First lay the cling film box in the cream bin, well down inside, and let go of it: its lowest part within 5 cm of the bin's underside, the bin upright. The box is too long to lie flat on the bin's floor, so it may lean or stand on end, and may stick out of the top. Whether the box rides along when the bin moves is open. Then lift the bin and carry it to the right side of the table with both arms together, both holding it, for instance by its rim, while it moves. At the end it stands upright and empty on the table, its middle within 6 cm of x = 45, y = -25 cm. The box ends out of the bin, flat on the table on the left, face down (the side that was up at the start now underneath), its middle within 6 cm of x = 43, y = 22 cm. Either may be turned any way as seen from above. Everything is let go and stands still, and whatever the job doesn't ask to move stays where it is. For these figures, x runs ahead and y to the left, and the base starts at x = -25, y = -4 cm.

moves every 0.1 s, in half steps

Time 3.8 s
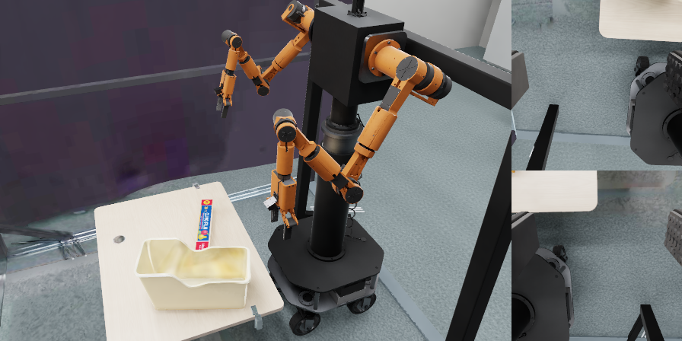C534 R459715671477597490466502594072e507697713 L517712476498600498460501592073e568685492 E500560

B505501502
R498500504 B509503501
R498500504 B514504500
B518505500
B519506500
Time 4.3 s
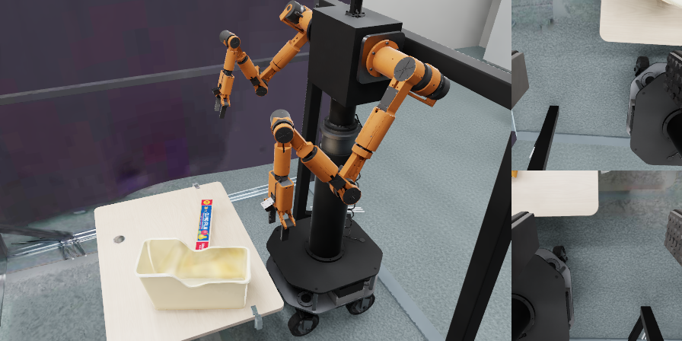C534 R456715670476597489466502594072e505697711 L514712474498600498460501592073e565685491 E500560

B519506500
B519506500
B519506500
B519506500
B519506500
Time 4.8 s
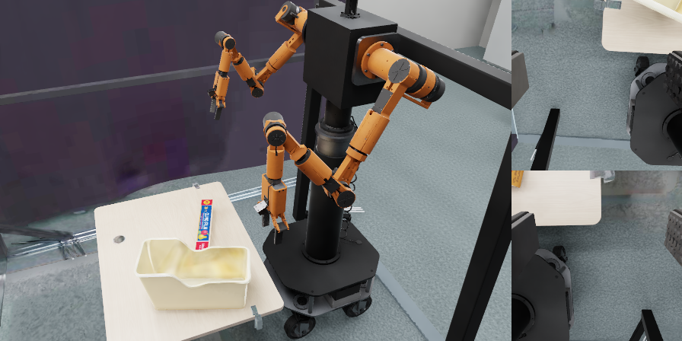C534 R452715666476597489466502594072e500697707 L509712471498600498460501592073e561685487 E500560

B519506500
B519506500
B519506500
B520506500
B520506500
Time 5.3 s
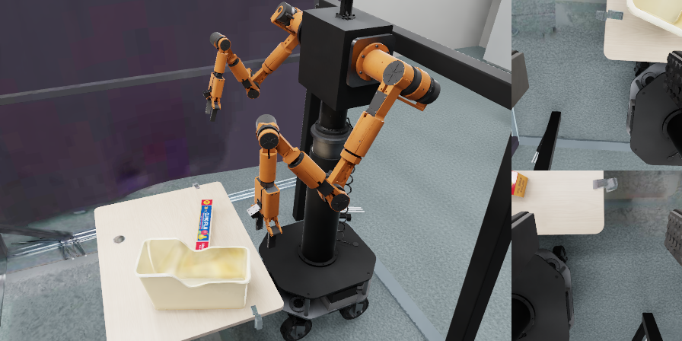C534 R447715662476597489466502594072e495697704 L505712467498600498460501592073e556685484 E500560

B520506500
B519506500
B519506500
B519506500
B519506500
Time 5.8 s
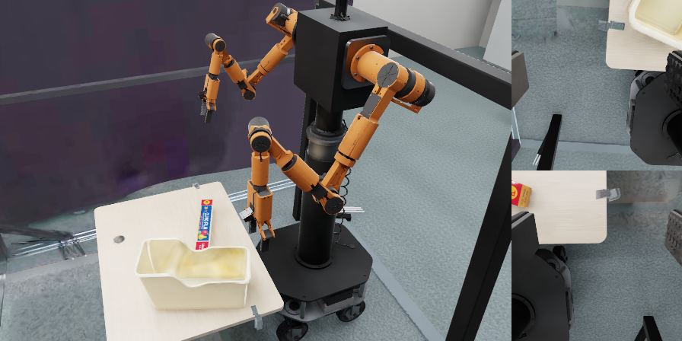C534 R442715659476597489466502594072e490697700 L500712464498600498460501592073e551685480 E500560

B519506500
B519506500
B519506500
B519506500
B519506500
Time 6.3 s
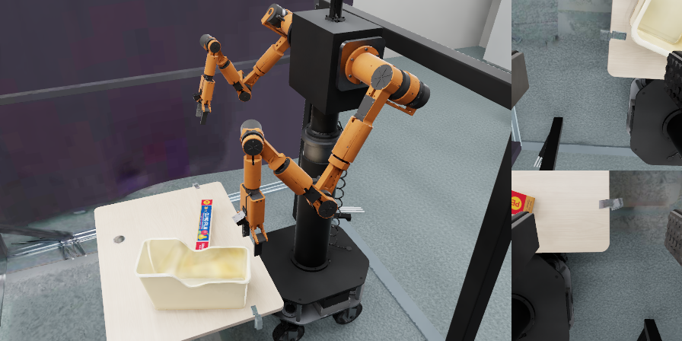C534 R437715655476597489466502594072e486697697 L495712460498600498460501592073e546685477 E500560

B519506500
B519507500
B519507500
B519507500
B519506500
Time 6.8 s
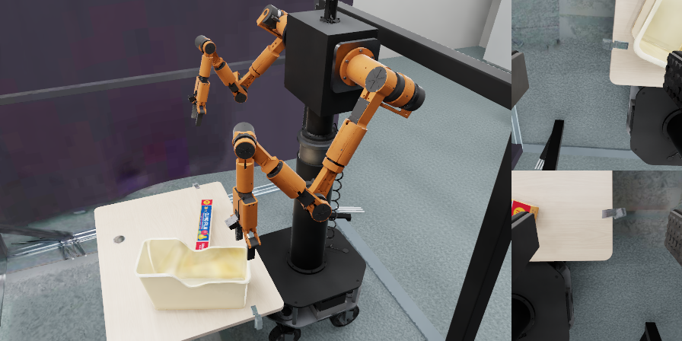C534 R432715651476597489466502594072e481697693 L490712456498600498460501592073e541685473 E500560

B520506500
B520506500
B520506500
B519506500
B519506500
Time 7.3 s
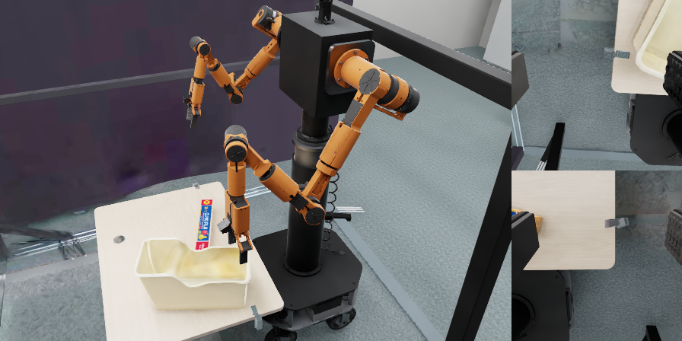C534 R427715648476597489466502594072e476697689 L485712453498600498460501592073e536685469 E500560

B519506500
B519506500
B519506500
B519506500
B519506500
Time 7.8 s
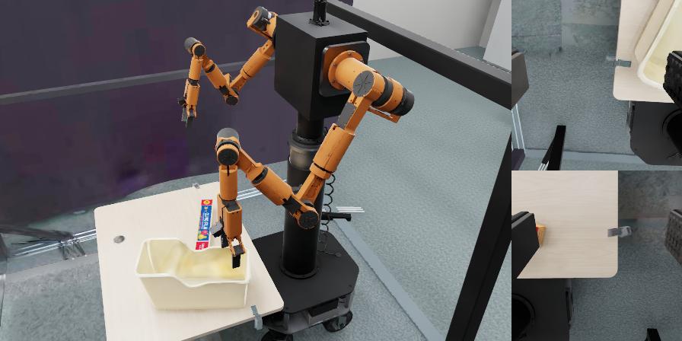C534 R423715645476597489466502594072e472697686 L481712449498600498460501592073e532685466 E500560

B519506500
B519506500
B519506500
B519506500
B519506500
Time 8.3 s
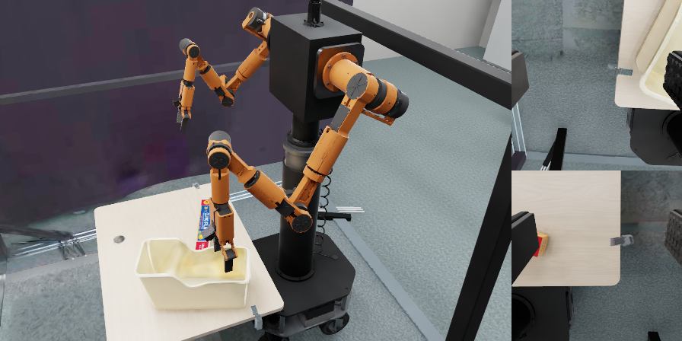C534 R418715641476597489466502594072e467697682 L476712446498600498460501592073e527685462 E500560

B519506500
B519506500
B519506500
B519507500
B520507500
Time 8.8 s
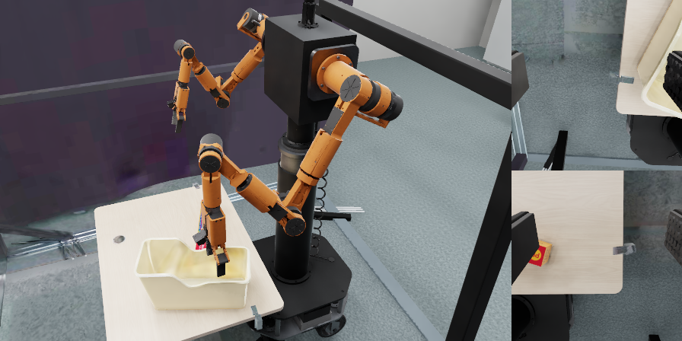C534 R413715637476597489466502594072e462697678 L471712442498600498460501592073e522685458 E500560

B520507500
B520506500
B519506500
B519506500
B519506500
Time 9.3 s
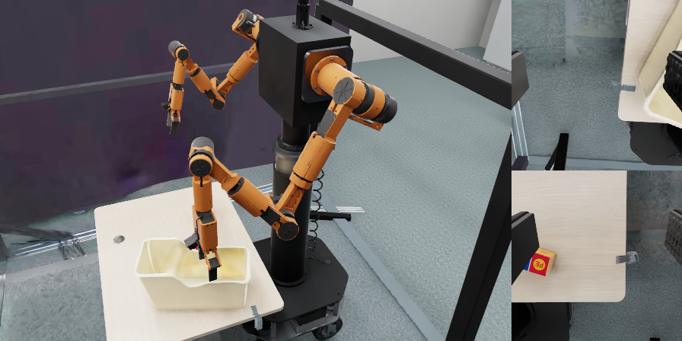C534 R408715633476597489466502594072e457697675 L466712438498600498460501592073e517685455 E500560

B519506500
B514505500
B510504500
B505502500
hold
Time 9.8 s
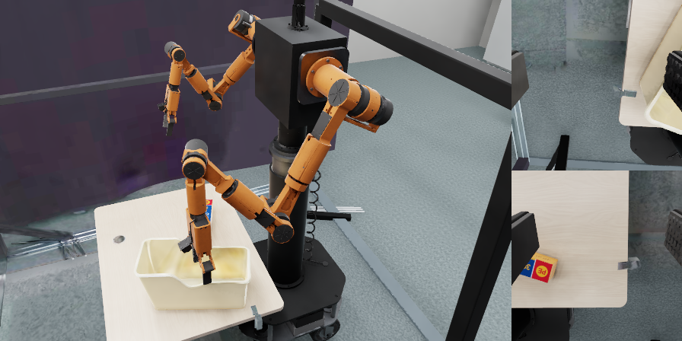C534 R405715631476597489466502594072e454697672 L463712436498600498460501592073e514685452 E500560

hold
hold
R514520482503490497500 L483500500509502506500
R526540463509480495500 L464500498518504509500
R539560440512468492500 L443496496528504516500
R550576425515458491500 L426496496537506521500
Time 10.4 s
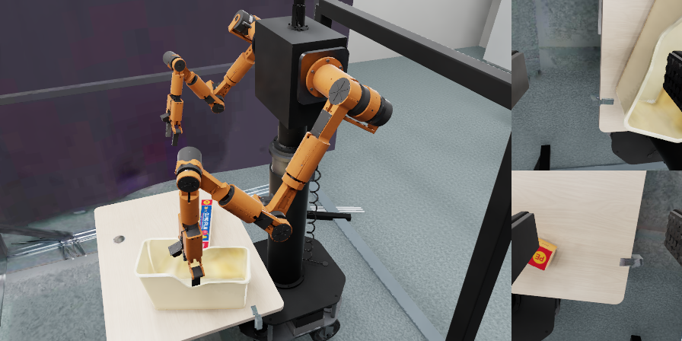C534 R411724622482598493449497586072e457699669 L453712436490598516464482591073e512681450 E500560

R555584419515454491500 L417494497542506524500
R555584417515454489500 L413494495544506524500
R555584417517456490500 L416494494541506525500
R556584415517454490500 L422492494539506522500
R556584415515454489500 L439494495530504516500
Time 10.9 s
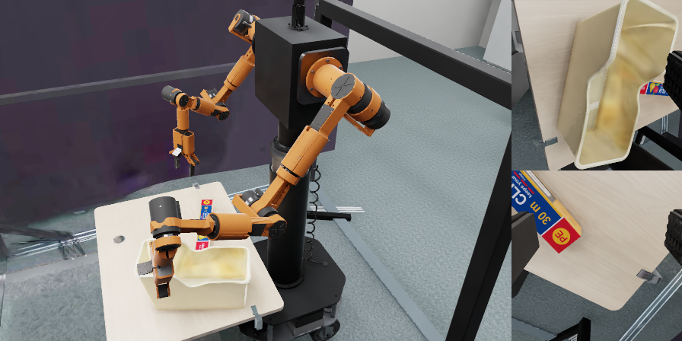C534 R427748599494600503416493554072e461702657 L432711435472581552478442579073e507671442 E500560

R555584417515456491500 L454492496523502513500
R555584417517454490500 L477496497510502506500
R554582416517454490500 L494496498
R554580416515456491500
R555580417515456491500
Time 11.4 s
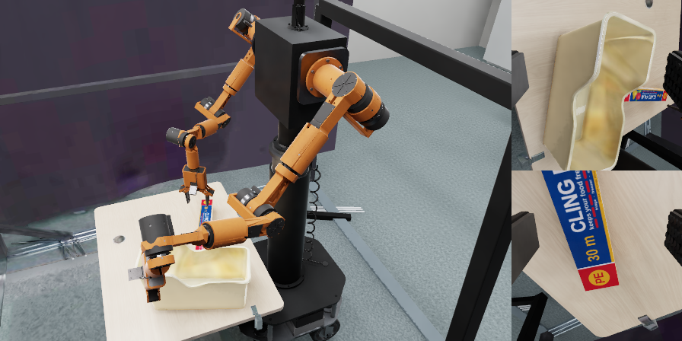C534 R441771577499598517401497513072e462700637 L427710435469576558482436574073e505667439 E500560

R542562435512466492500
R530546447509474495500
R516522472503486497500
R506502491
hold
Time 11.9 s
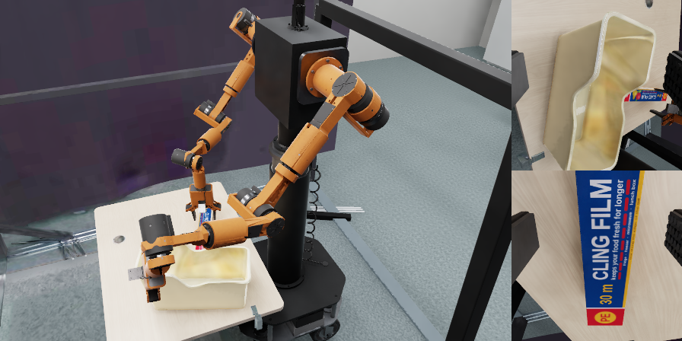C534 R447780568499598522400500497072e464697625 L427710435469576558482436574073e505667439 E500560

hold
R495510502
R490520503
R490536503
R490550504
R495554502
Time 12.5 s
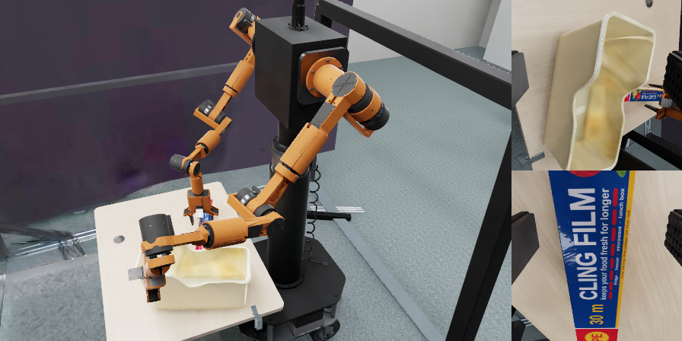C534 R444788569499598522400500497072e465697625 L427710435469576558482436574073e505667439 E500560

R500554500
R502540501
R500526500
R501512498502500501460
R500502500502500501460
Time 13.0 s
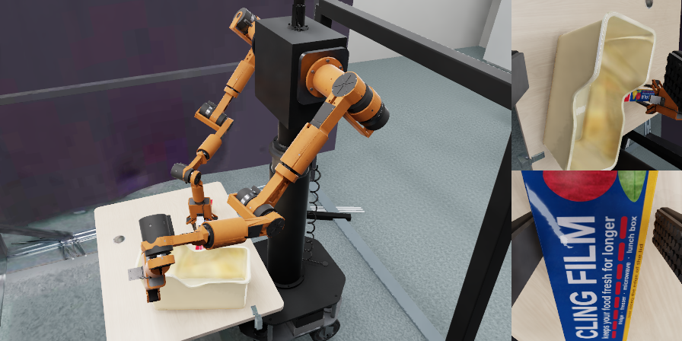C534 R445796569499597523400500497052e466697622 L427710435469576558482436574073e505667439 E500560

R500500500500500500460
R500500500500500500460
R500500500500500500460
R501500498500500500460
R500500500500500500460
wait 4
R500474500
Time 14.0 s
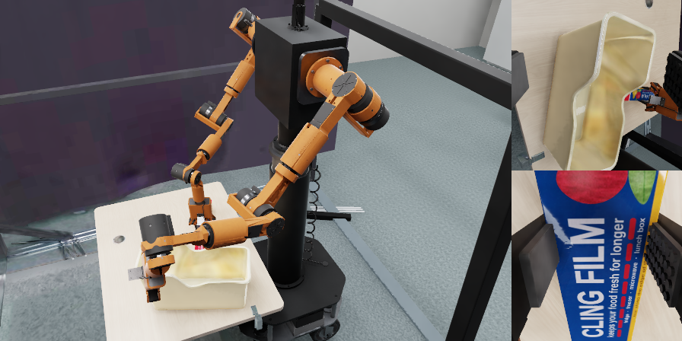C534 R445795569499597523400500497042e466697622 L427710435469576558482436574073e505667439 E500560

R500448500
R500420500
R500396500
R505388487494500500490
R511386474489500500490
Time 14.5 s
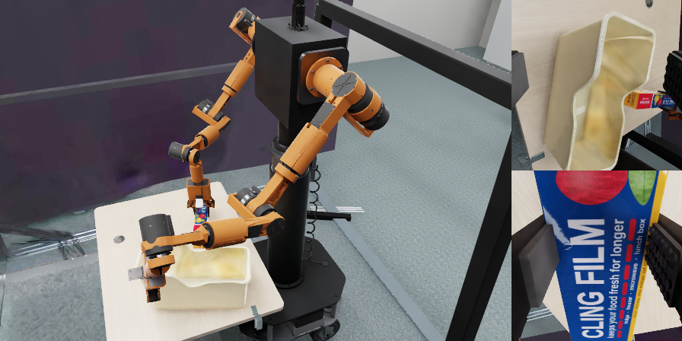C534 R445771568499598521400499497042e463697625 L427710435469576558482436574073e505667439 E500560

R520394452483500500490
R527402433477500499490
R535408419470500499490
R541412411468500500490e502492479
R542412407466500499490e502488475
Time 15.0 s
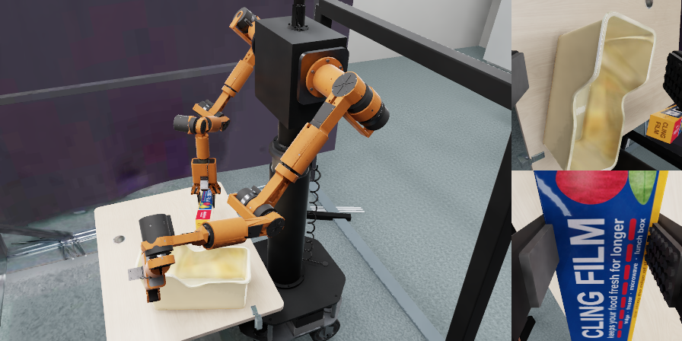C534 R454745547499600495400499497042e463695620 L427710435469576558482436574073e505667439 E500560

R540412406466500499490
R540414406466500499490
R542412407466500499490
R541412409468500500490
R542412407468500500490e497482471
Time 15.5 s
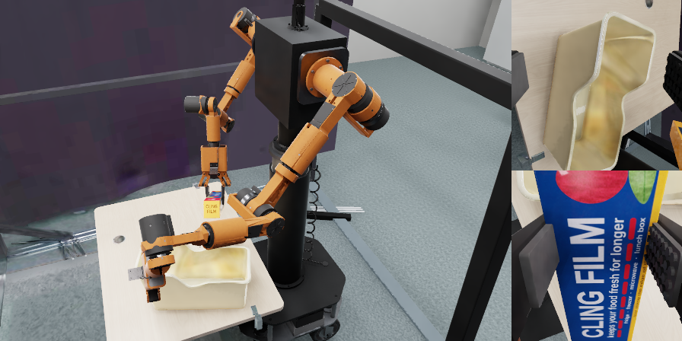C534 R465721522500593464400499498042e468692612 L427710435469576558482436574073e505667439 E500560

R537426403467500497490e492482477
R530440400468498500490
R523466391468500500490
R517488384468500498490
R510510385472500499490e498496495
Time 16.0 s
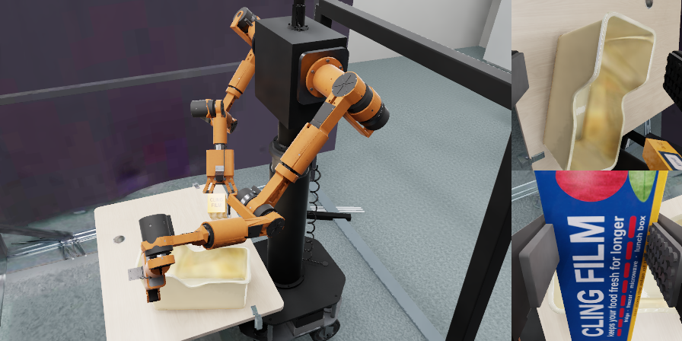C534 R471711492501578437400500499042e470690607 L427710435469576558482436574073e505667439 E500560

R504522389474500500490e490494494
R502518416480500501490
R501512438487500499490
R503506467494500500490e491494494
R503500493e487496501
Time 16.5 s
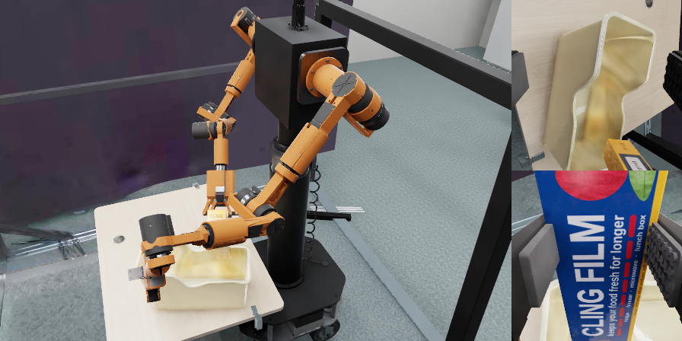C534 R472716475501569428400499499042e470689606 L427710435469576558482436574073e505667439 E500560

hold
hold
hold
R499522502
R499546502
R500576506
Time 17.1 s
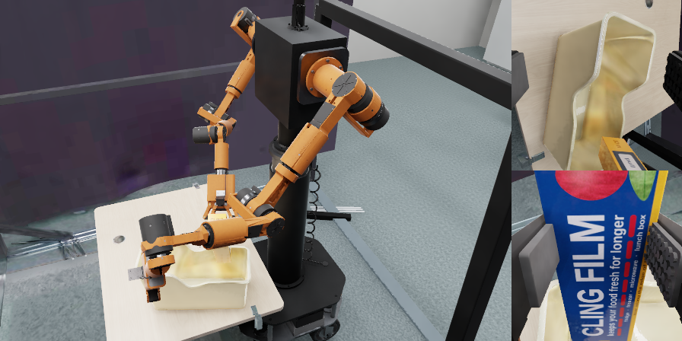C534 R472722474501569427400499499042e470690608 L427710435469576558482436574073e505667439 E500560

R501596509e499522534
R503604510e500520532
R501602509
R501592509
R501588509
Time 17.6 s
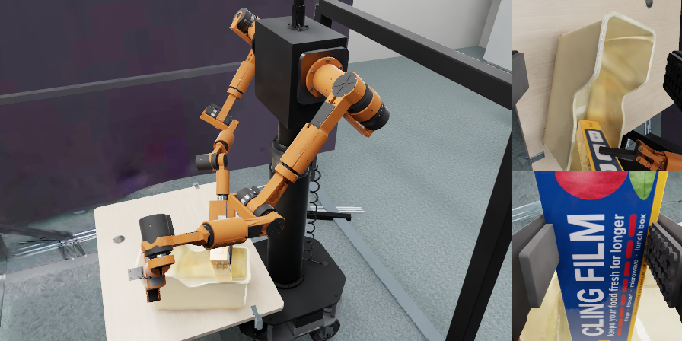C534 R472749477501569428400499499042e472695615 L427710435469576558482436574073e505667439 E500560

R501568507
R502548505e524510505
R502530501e524508503
R502516501
R500506500
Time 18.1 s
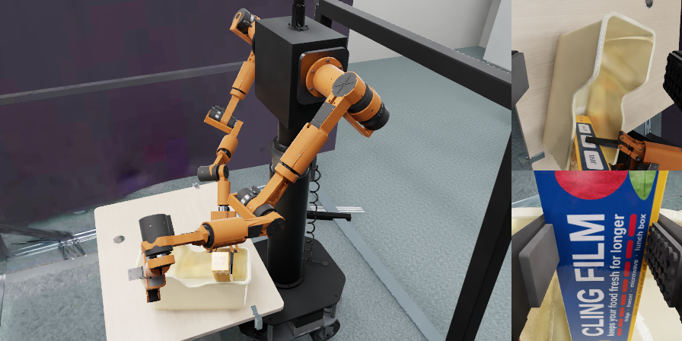C534 R472759478501569428400500499042e476697616 L427710435469576558482436574073e505667439 E500560

hold
hold
hold
R500500500498498499514 L500502500
R500500500498500499513
R500500500500500500531 L496512516494502498500
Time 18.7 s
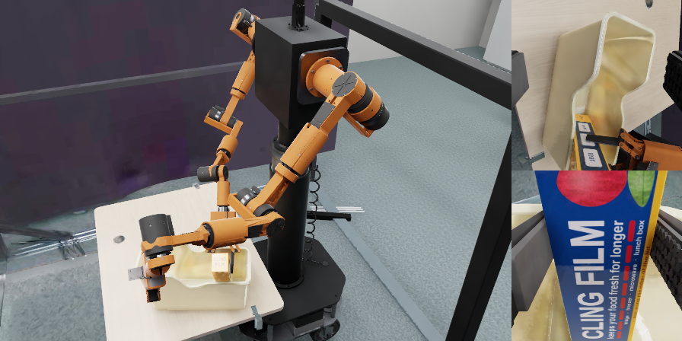C534 R472759478501569427400500498054e476697617 L427711435469576557482437575073e505667440 E500560

R502500501500500500524 L492524529489506495500
R500490511500500500514 L487542547480512492494
R498480521 L484554560474514489494
R504468538e510520539 L481556568472514489492
R503462557e510526554 L481558568472514489500
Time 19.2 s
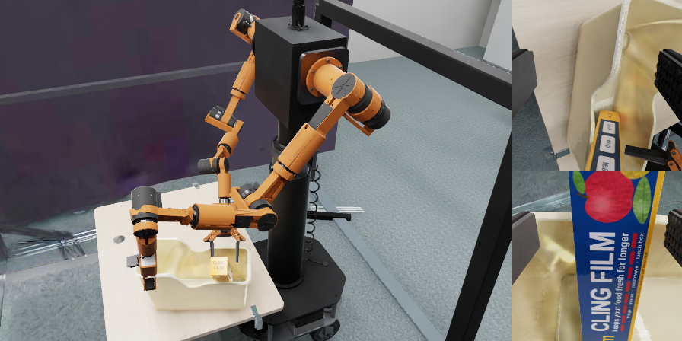C534 R473753481502568426400500497071e476699620 L424721446481588544485453587066e502672449 E500560

R518474566 L481558568472516489494
R531490571497500501500 L483558567470516488500
R548510572497500503492 L482556566470514488494
R557526571496500505492 L482554566472514489500
R561528568496500505488 L485542552480514492500
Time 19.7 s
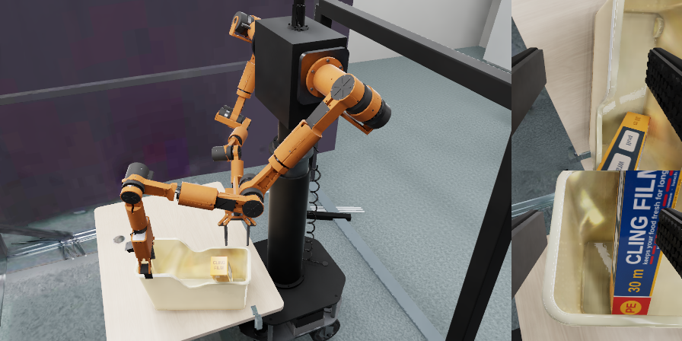C534 R484751501500565424400497497063e485707640 L419738466497598518495482598057e496673464 E500560

R559528567497500503494 L489532539485510494500
R547522554497500503494 L494518521491504496500
R533518540e552506543 L498504506e500496485
R518510520e537502521 Le505498478
R508504507
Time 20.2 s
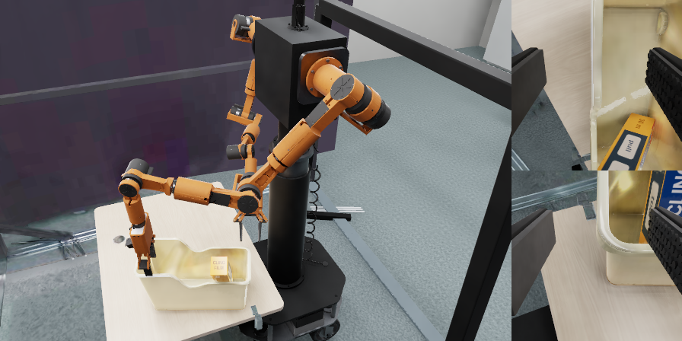C534 R493756512499564424400496498056e496710653 L418741470500599513498487599057e493672466 E500560

hold
hold
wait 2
R500510485 L501510503
R499522471 L500522504
R498534456 L500536506500502500500
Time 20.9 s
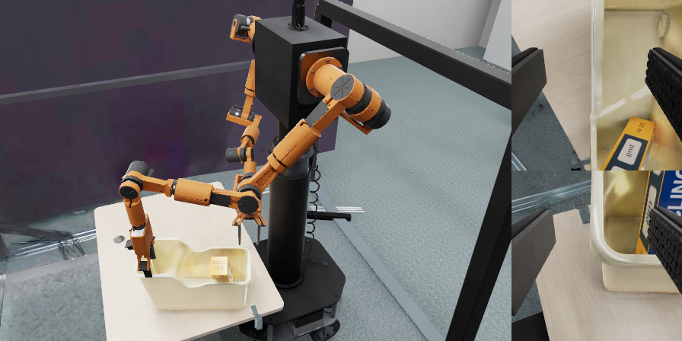C534 R492759508498564423400495498055e496709649 L417744470499599513498487599057e494672466 E500560

R498542445501502503500e512492444 L500548506
R498540447e516490444 L500552506e506506491
R501536451 L501552507e506504490
R501526461 L501542507
R499518471 L501532503
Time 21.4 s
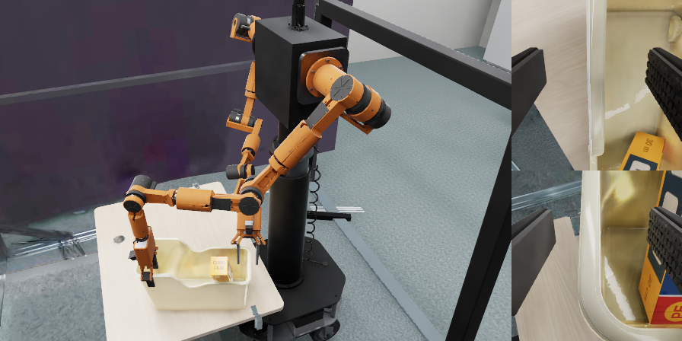C534 R491769496497565424400494499056e497707637 L417756472499599513499487599057e495674466 E500560

R499510487500500500460 L501518503500502500460
R502502496500500500460 L499504502500502500460
R500500500500500500460 L500500500500500500460
R500500500500500500478 L500500500500500500475
L501500498500500500494
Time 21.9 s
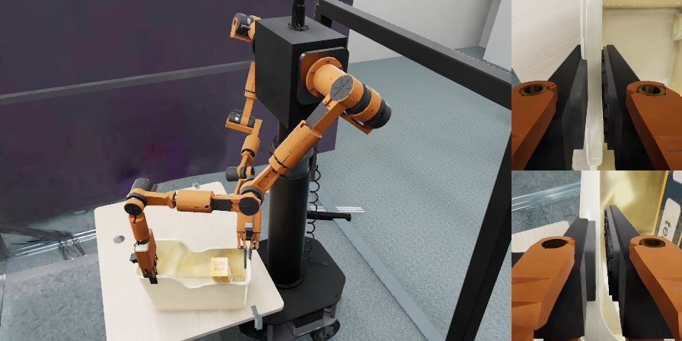C534 R491769494496564423400493498005e496707635 L418759472500599512499488599007e495674466 E500560

L500500500500500500494
L500500500500500500494
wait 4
R500488500 L500488500
R500476500 L500476500
R500464500 L500464500
R500454500 L500454500
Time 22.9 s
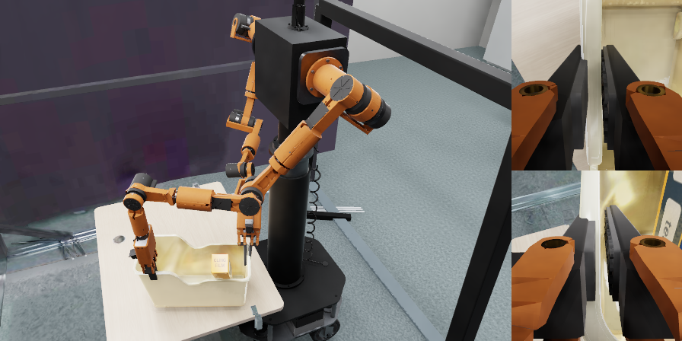C534 R491766495496565424400492498005e497707636 L418754472500599512499488599006e495674466 E500560

R500460500 L498460499
R500472500 L498470499e499492482
R500484500 L500484500e500494483
R502496501 L501496498
hold
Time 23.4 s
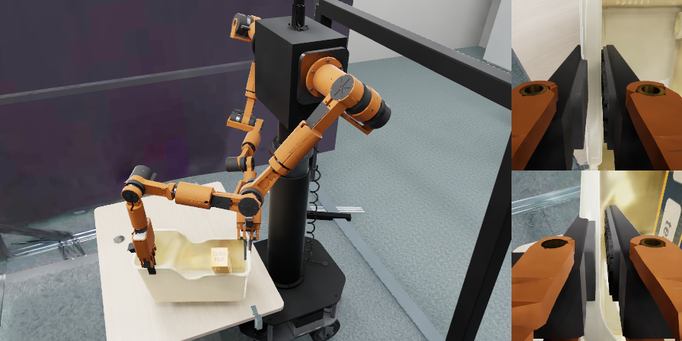C534 R491759495496565424400492498005e498707636 L418748472500599512499488599006e495672463 E500560

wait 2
B503497496
B505493493
B507488490
B508485489
B509483487
B509483487
B509483487
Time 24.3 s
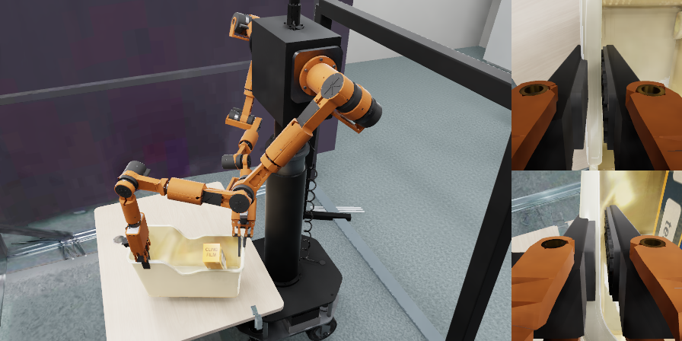C534 R485759499494565424400492501005e496707640 L412748478501599512501488599006e488672468 E500560

B509483486
B508482486
B508482486
B508482487
B509482487
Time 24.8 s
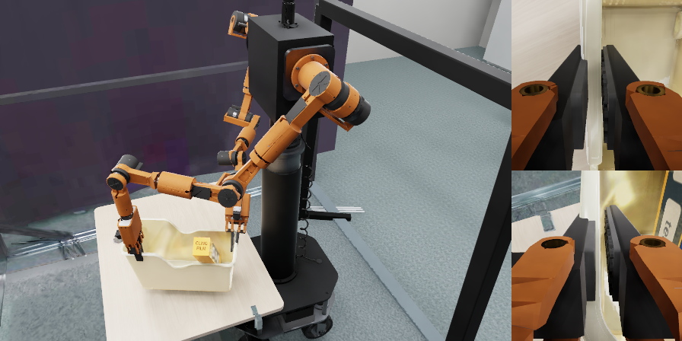C534 R479759505492565424400492504005e494707645 L404748486501599512505488599006e480672473 E500560

B509483487
B509483487
B509483487
B507487490
B505491494
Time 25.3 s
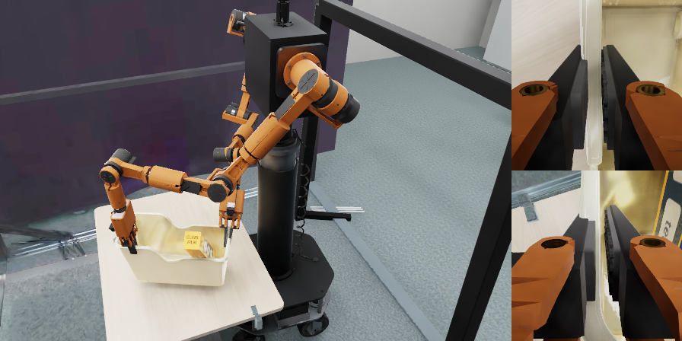C534 R473759510490565424401492507005e492707650 L398748494501599512508488599006e474672478 E500560

B503495497
hold
hold
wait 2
R494500525500494500496 L498500512500494500494
R488500553500488500496 L497500524500490500494
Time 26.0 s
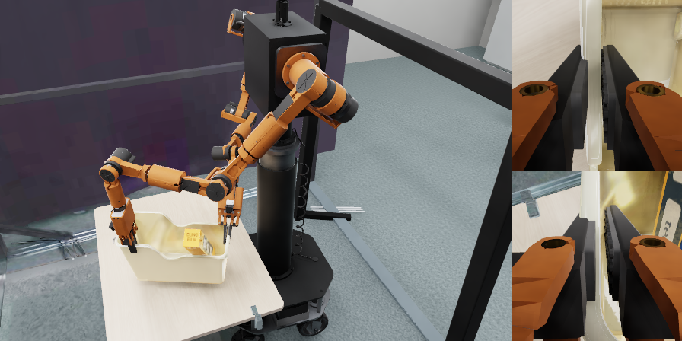C534 R472758514492564424400493505005e489707655 L398748496502599512505488599006e473673480 E500560

R481502584500484500496 L494500540500484500494
R477502606500480500496 L493500550500480500495
R468504628500474500496 L494500561500474500495
R461504643500470500496e429484633 L496500568500470500495e500508527
R455504649502470501496e444474629 L497500574502472501495e501506523
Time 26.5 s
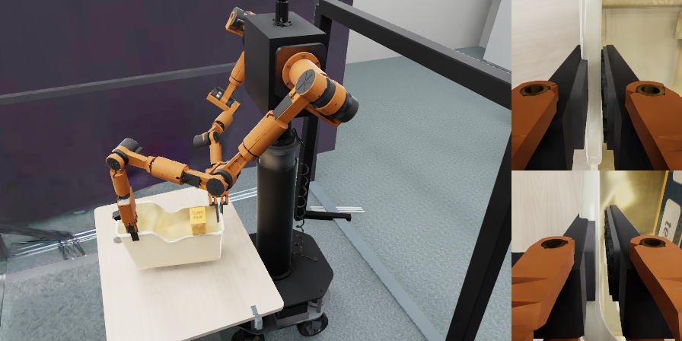C534 R464759546510564424402493481005e470706685 L396748511499599512481488597006e473675489 E500560

R455504649502474499496 L499500573500472500495
R454504647501472498496 L500500575499472502495
R450502646500472500496 L501500580502472501495
R446500645502472501496e491466579 L503500580500472500495e499500531
R447502643502472499496e501472559 L505500581500472500495e497498524
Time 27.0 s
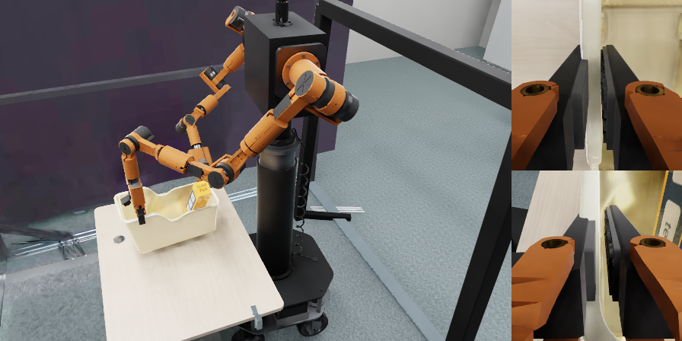C534 R452759585531565430412493454005e458695712 L396748532495599511454488588006e473676500 E500560

R450502639501472498496 L505502581500472500495
R444502638501472498496 L506502583500472500495
R448504624500476500496 L503504582499476502495e495490536
R452508611500480500496e485482516 L502508578499480502495e488482526
R462516591501486498496e492492506 L499516566500486500495
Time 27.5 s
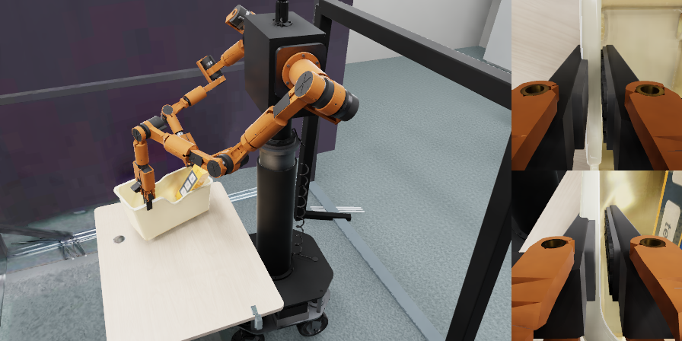C534 R440760616546564439424493435005e453688720 L398750552493599509436488576006e472674509 E500560

R472522573500490500496 L494522557500490500495
R483526549 L492524541
R491528531 L491526529
R495526517 L493522517
R497522510 L495518509
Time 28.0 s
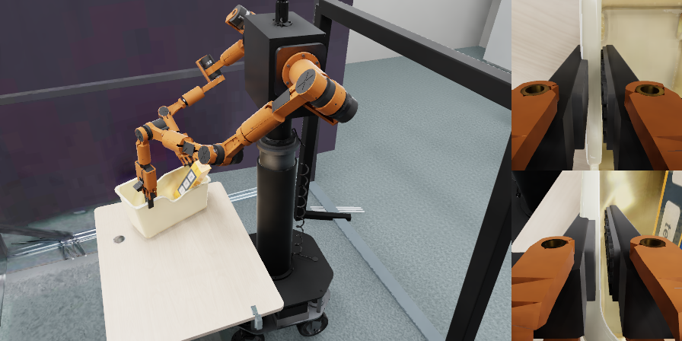C534 R435767628549564441427493432005e452688721 L396757562492599509433488573006e466666511 E500560

R501516504 L499516504
R502512501 L500512500
R500506500 L500506500
hold
hold
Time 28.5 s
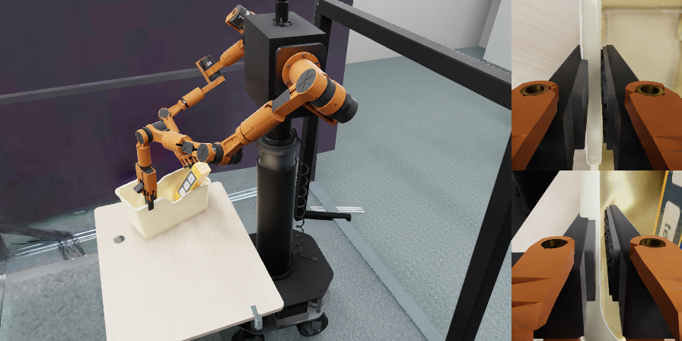C534 R435768628549564440427493432005e452688720 L395759562492599509433488573006e465664511 E500560

hold
R500502500500498500528 L500500500500500500529
R500502500500498500528 L500500500500500500529
R500500500499498502522 L500500500500498500524
R500500500499500502505 L501500498500498500506
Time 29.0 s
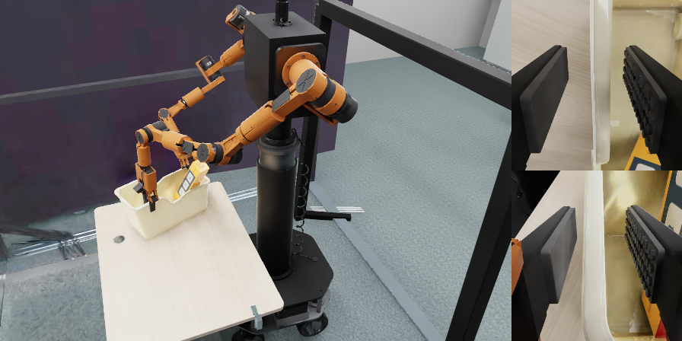C534 R435769629549564441426494433031e452688720 L395758563492599509433488573033e465664511 E500560

hold
hold
hold
R499498502500500500521 L500492500500500500518
R499496504500500500521 L501484498500500500518
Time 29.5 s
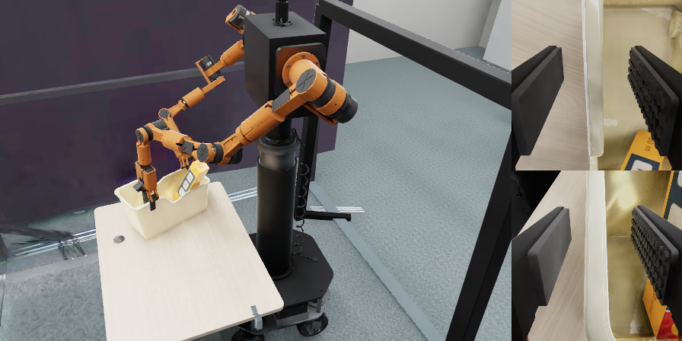C534 R435769629549564441426494433043e452688720 L395757564491599510433487573044e466666510 E500560

R490486512500500500513 L509466497501504504513
R481478521 L516450496500508508500e528546471
R471466533 L531460495498516520500e556580458
R467456540 L546468501500522534500
R462452545 L561490499500530542508
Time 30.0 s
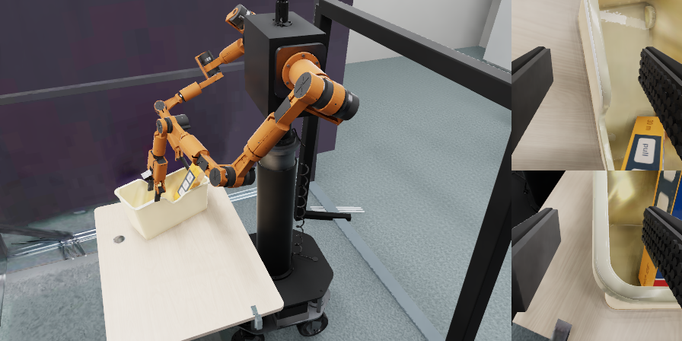C534 R429761637549564441427495432050e450684724 L402745564472595512449475582051e478681500 E500560

R461450547 L565502500498534548508e624608441
R462452545 L566506501498534548509e664618476
R465456542e489486509 L570508504499534546506
R472466531e493492504 L571506508500534548508
R481474523 L570508504500534548506e685554459
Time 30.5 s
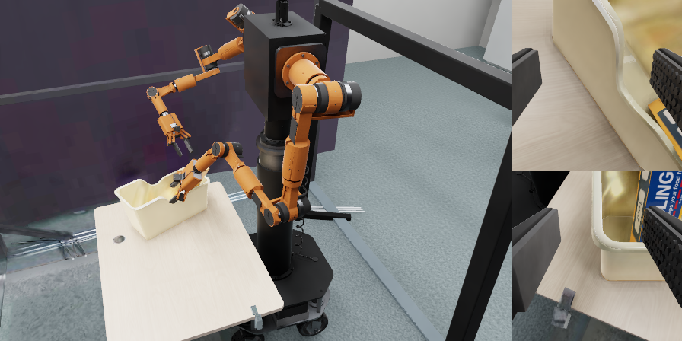C534 R421749647549564441427494432050e447679727 L419746566438574527496463593063e519705487 E500560

R490486512 L572508505500534548508e667528443
R497498503 L572508505498534548506
L568510516498536548506
L563512525498536549500e640494494
L563518542498536549500e650496565
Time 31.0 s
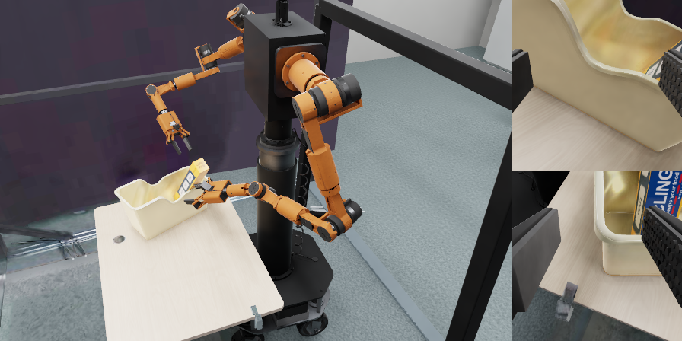C534 R420749648549564441426494433050e447678728 L435747570423539551544475586070e556707479 E500560

L557524552499532546500
L537518536499520525500
L535518537501518523500
L541518552501528540500
L536514548503524532500
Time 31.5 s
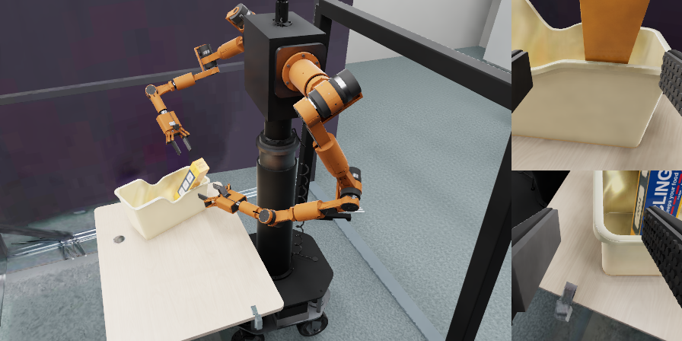C534 R420749648549564441427494432050e446678728 L448753584430515569570495572070e573705508 E500560

L523508534503518524500
L512504516500508513500
hold
Le497502489
Le498502487
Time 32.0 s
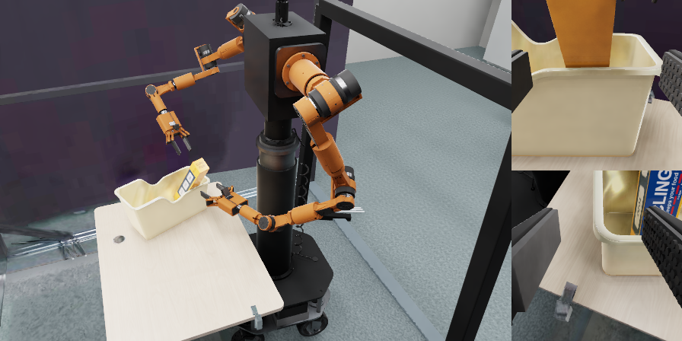C534 R420749648549564441427494432050e446678728 L450753587432508573573500568070e570705510 E500560

hold
hold
hold
hold
L488502507
L476502516501500498500
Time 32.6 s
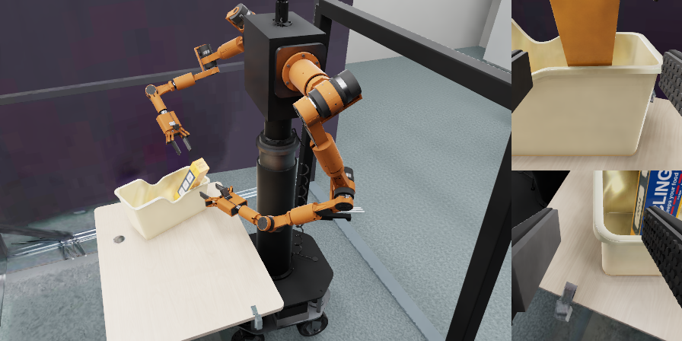C534 R420749648549564441427494432050e446678728 L448754587432509573573500568070e568706510 E500560

L464502523
L455502530
L456502535
L457502537502498499500e453506511
L460502536e454506507
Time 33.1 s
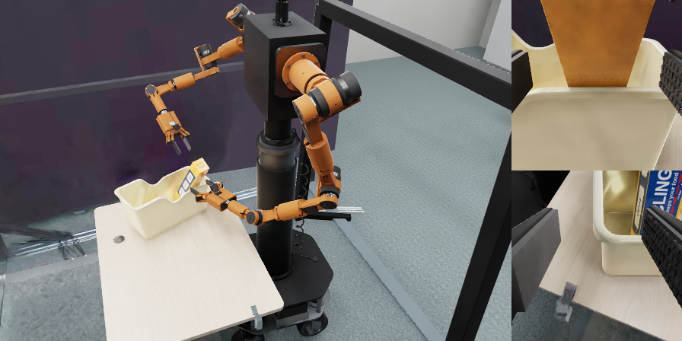C534 R420749648549564441427494432050e446678728 L437755596432509573573499568070e557707514 E500560

L465502533
L474502525
L482502520
L491500510500500500460
L497498503500500500460e495502490
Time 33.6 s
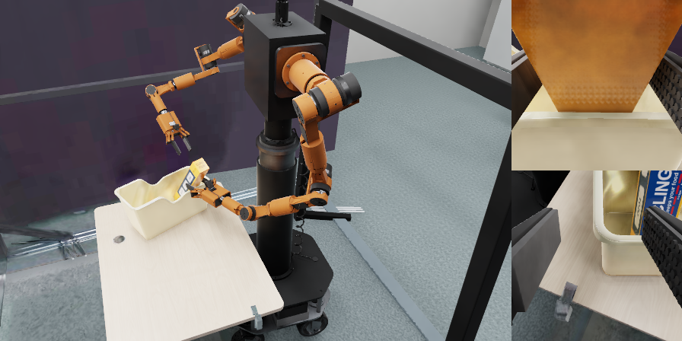C534 R420749648549564441427494432050e446678728 L432755602432509573573499568054e551707517 E500560

L500500500499500502460e497502489
L500502500500500500460
L500500500500500500460
L500500500500500500460
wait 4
L500482500
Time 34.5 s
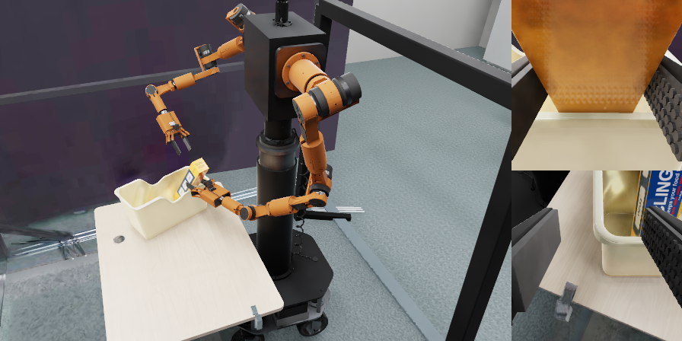C534 R420749648549564441427494432050e446678728 L432755601432509572573499569048e550708515 E500560

L500464500
L498440499498500499490
L496420499497500497490
L494400498493498496490e492512408
L491388495489496495490
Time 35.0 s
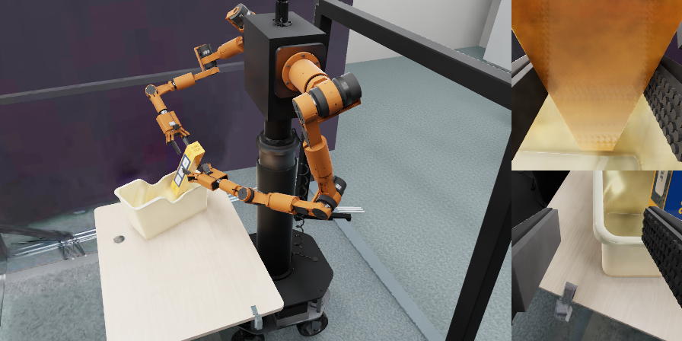C534 R420749648549564441427494432050e446678728 L430734601431515570571499570048e551709502 E500560

L488382490490496493490
L484380489488496492490
L482398476483500487490
L486416464482502478490
L488450442476504470490e430492517
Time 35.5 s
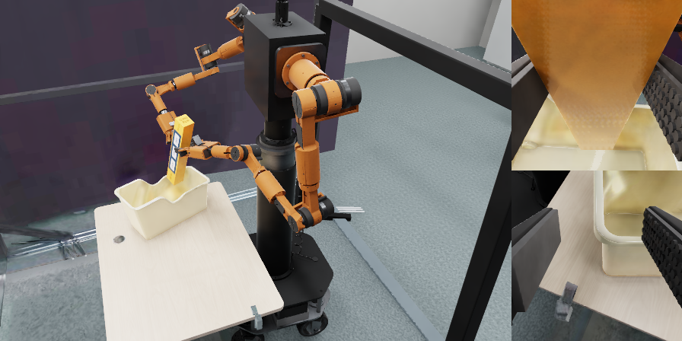C534 R420749648549564441427494432050e447678728 L426709593434536565570501571048e529707486 E500560

L484468420467508469490e386474491
L482490401460512465490
L479500389456514464490
L480504385455514463490e361428483
L480504385455514463490e381426506
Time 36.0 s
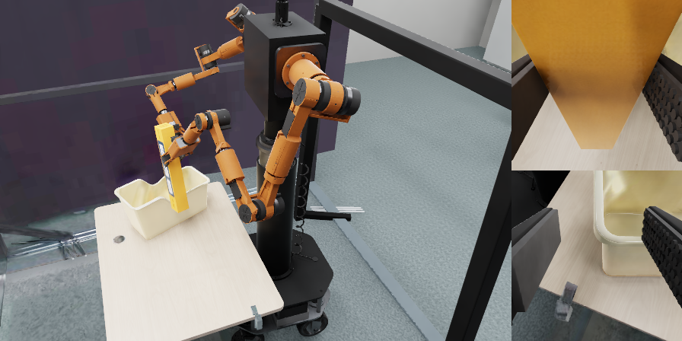C534 R420749648549564441427494432050e446678728 L422709564461579547578501562048e495693480 E500560

L494520396457514468490
L501532400456518474490
L515554408456524480490
L525570418456526487490e488492505
L539588424455528491490e513518519
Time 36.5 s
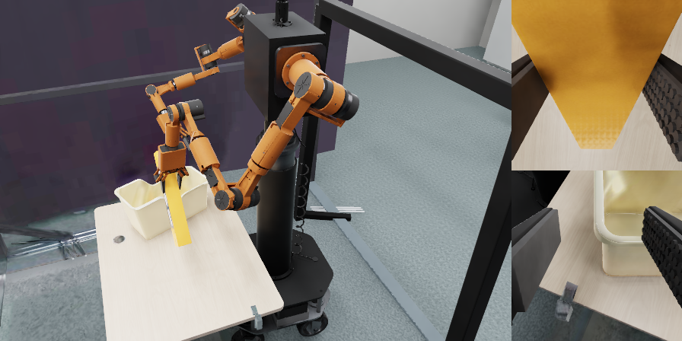C534 R420749648549564441427494432050e447678728 L425722539485598514590508542048e481682477 E500560

L548596431456532493490
L548598431456532493490
L545598428456532493490e535532508
L546598428456534493490e566562538
L550600429456530493490
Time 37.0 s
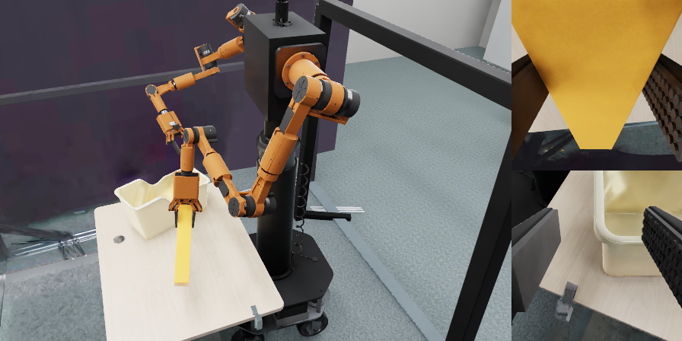C534 R420749648549564441427494432050e447678728 L437749519490597477599512506048e491691481 E500560

L549600433456530495490
L549598433456532493490e605564548
L543602446462528495490
L534606456466524496490
L522596469472520496490
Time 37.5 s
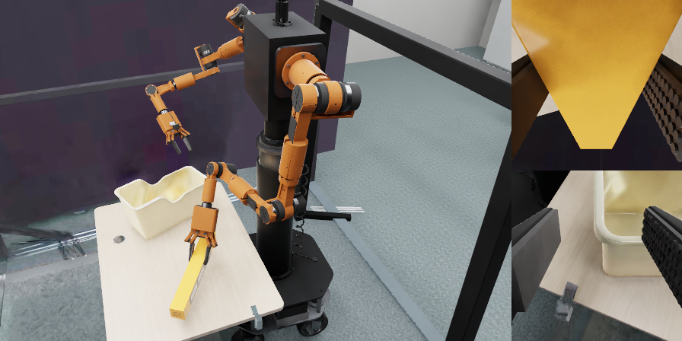C534 R420749648549564441427494432050e447678728 L447774504484584448597504477048e512703490 E500560

L513586485482514497490e535514537
L506564493490508499490e527510535
L504544501496504501490
L499522502
hold
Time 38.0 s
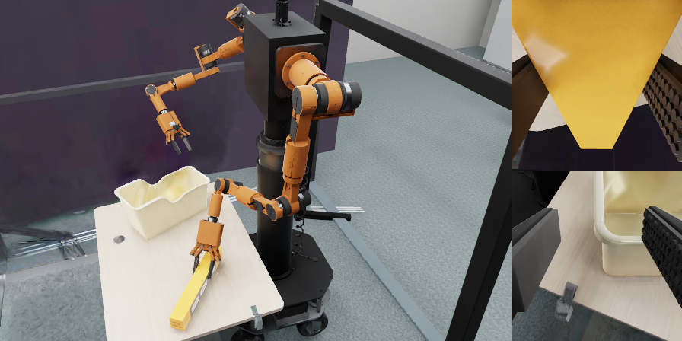C534 R420749648549564441427494432050e447678728 L450790502481579442595500469048e517706497 E500560

hold
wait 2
L501506498
L501514498500498500490
L502520501e517504528
L501524502e523506534
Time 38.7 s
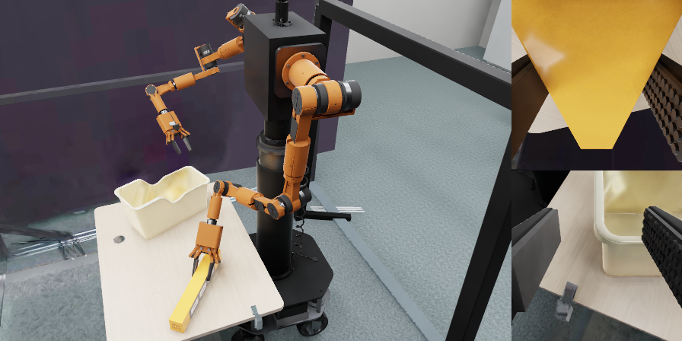C534 R420749648549564441427494432050e447678728 L449793502481578441595500470048e518706499 E500560

L503520503
L502512501
L502506501e511502518
Le511502518
L501504502
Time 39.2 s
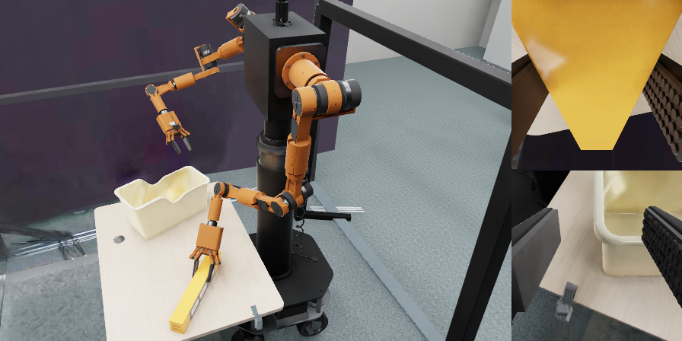C534 R420749648549564441427494432050e447678728 L449794502481578441595501470048e521706503 E500560

hold
hold
hold
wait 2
L501502502502498499514
L501502502502498499510
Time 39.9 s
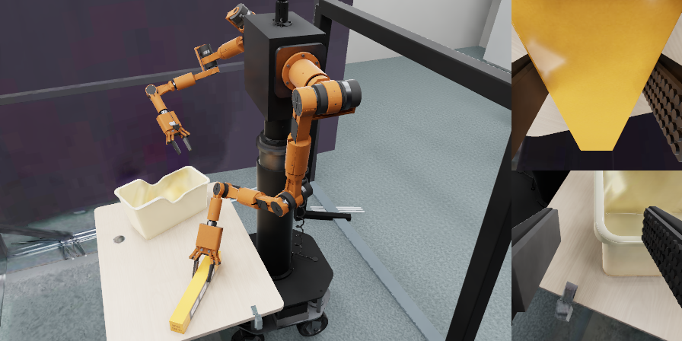C534 R420749648549564441427494432050e447678728 L449794502481579441595500470051e521706503 E500560

L501502502500500500509
hold
hold
hold
hold
L500492500500500500517
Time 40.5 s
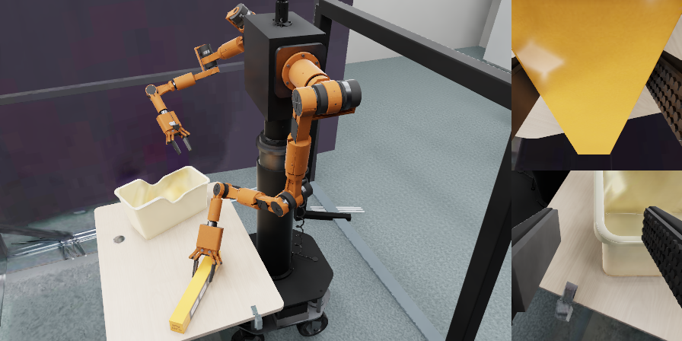C534 R420749648549564441427494432050e447678728 L449795502482579441596500471058e521707504 E500560

L500486500500500500517
L503460505502500501512
L502434507e531506514
L503408509512500495500e533506510
L510394509521498492500
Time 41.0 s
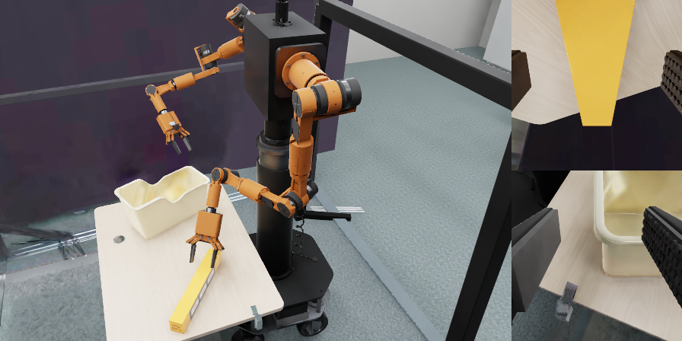C534 R420749648549564441427494432050e447678728 L450780505482582445595500469071e526708504 E500560

L505384512532498491500
L506380514537500488500
L503404511529498492500
L502430509523498494500
L498464506513500498500
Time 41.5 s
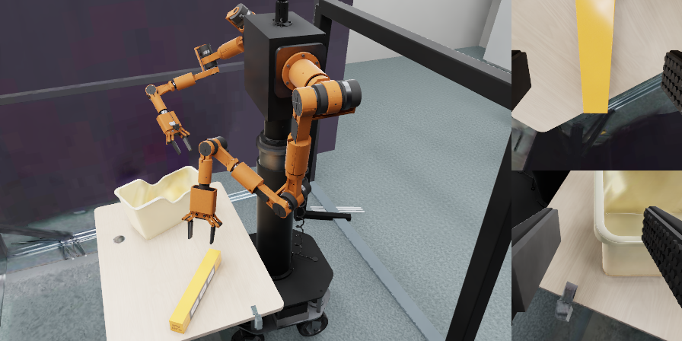C534 R420749648549564441427494432050e447678728 L451752507490595470596500471071e522707503 E500560

L498492499e492498491
Le497500491
hold
hold
hold
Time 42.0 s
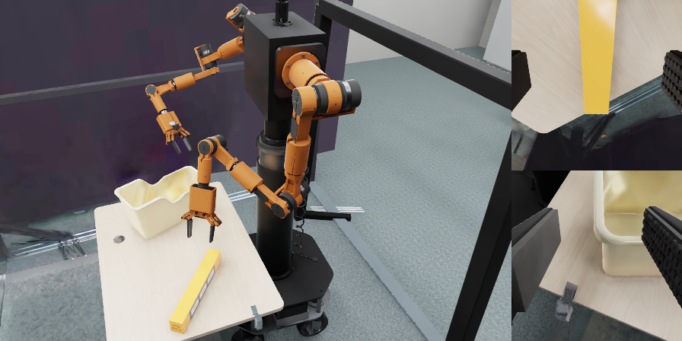C534 R420749648549564441427494432050e447678728 L451752508490595471596501471071e521706502 E500560

hold
hold
hold
hold
hold
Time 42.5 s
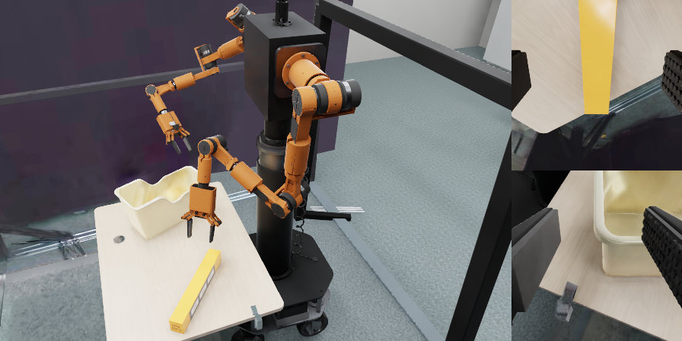C534 R420749648549564441427494432050e447678728 L451752508490595471596501471071e521706502 E500560

hold
hold
hold
hold
hold
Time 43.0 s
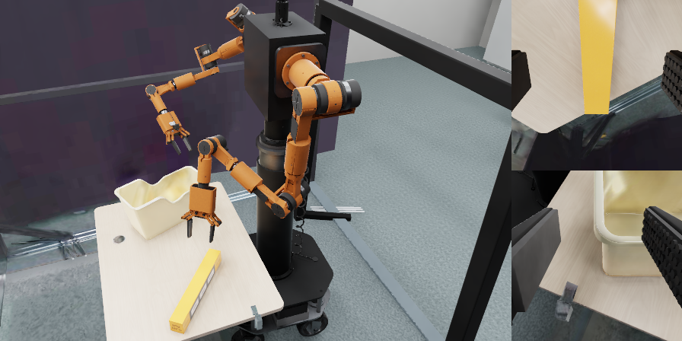C534 R420749648549564441427494432050e447678728 L451752508490595471596501471071e521706502 E500560

done
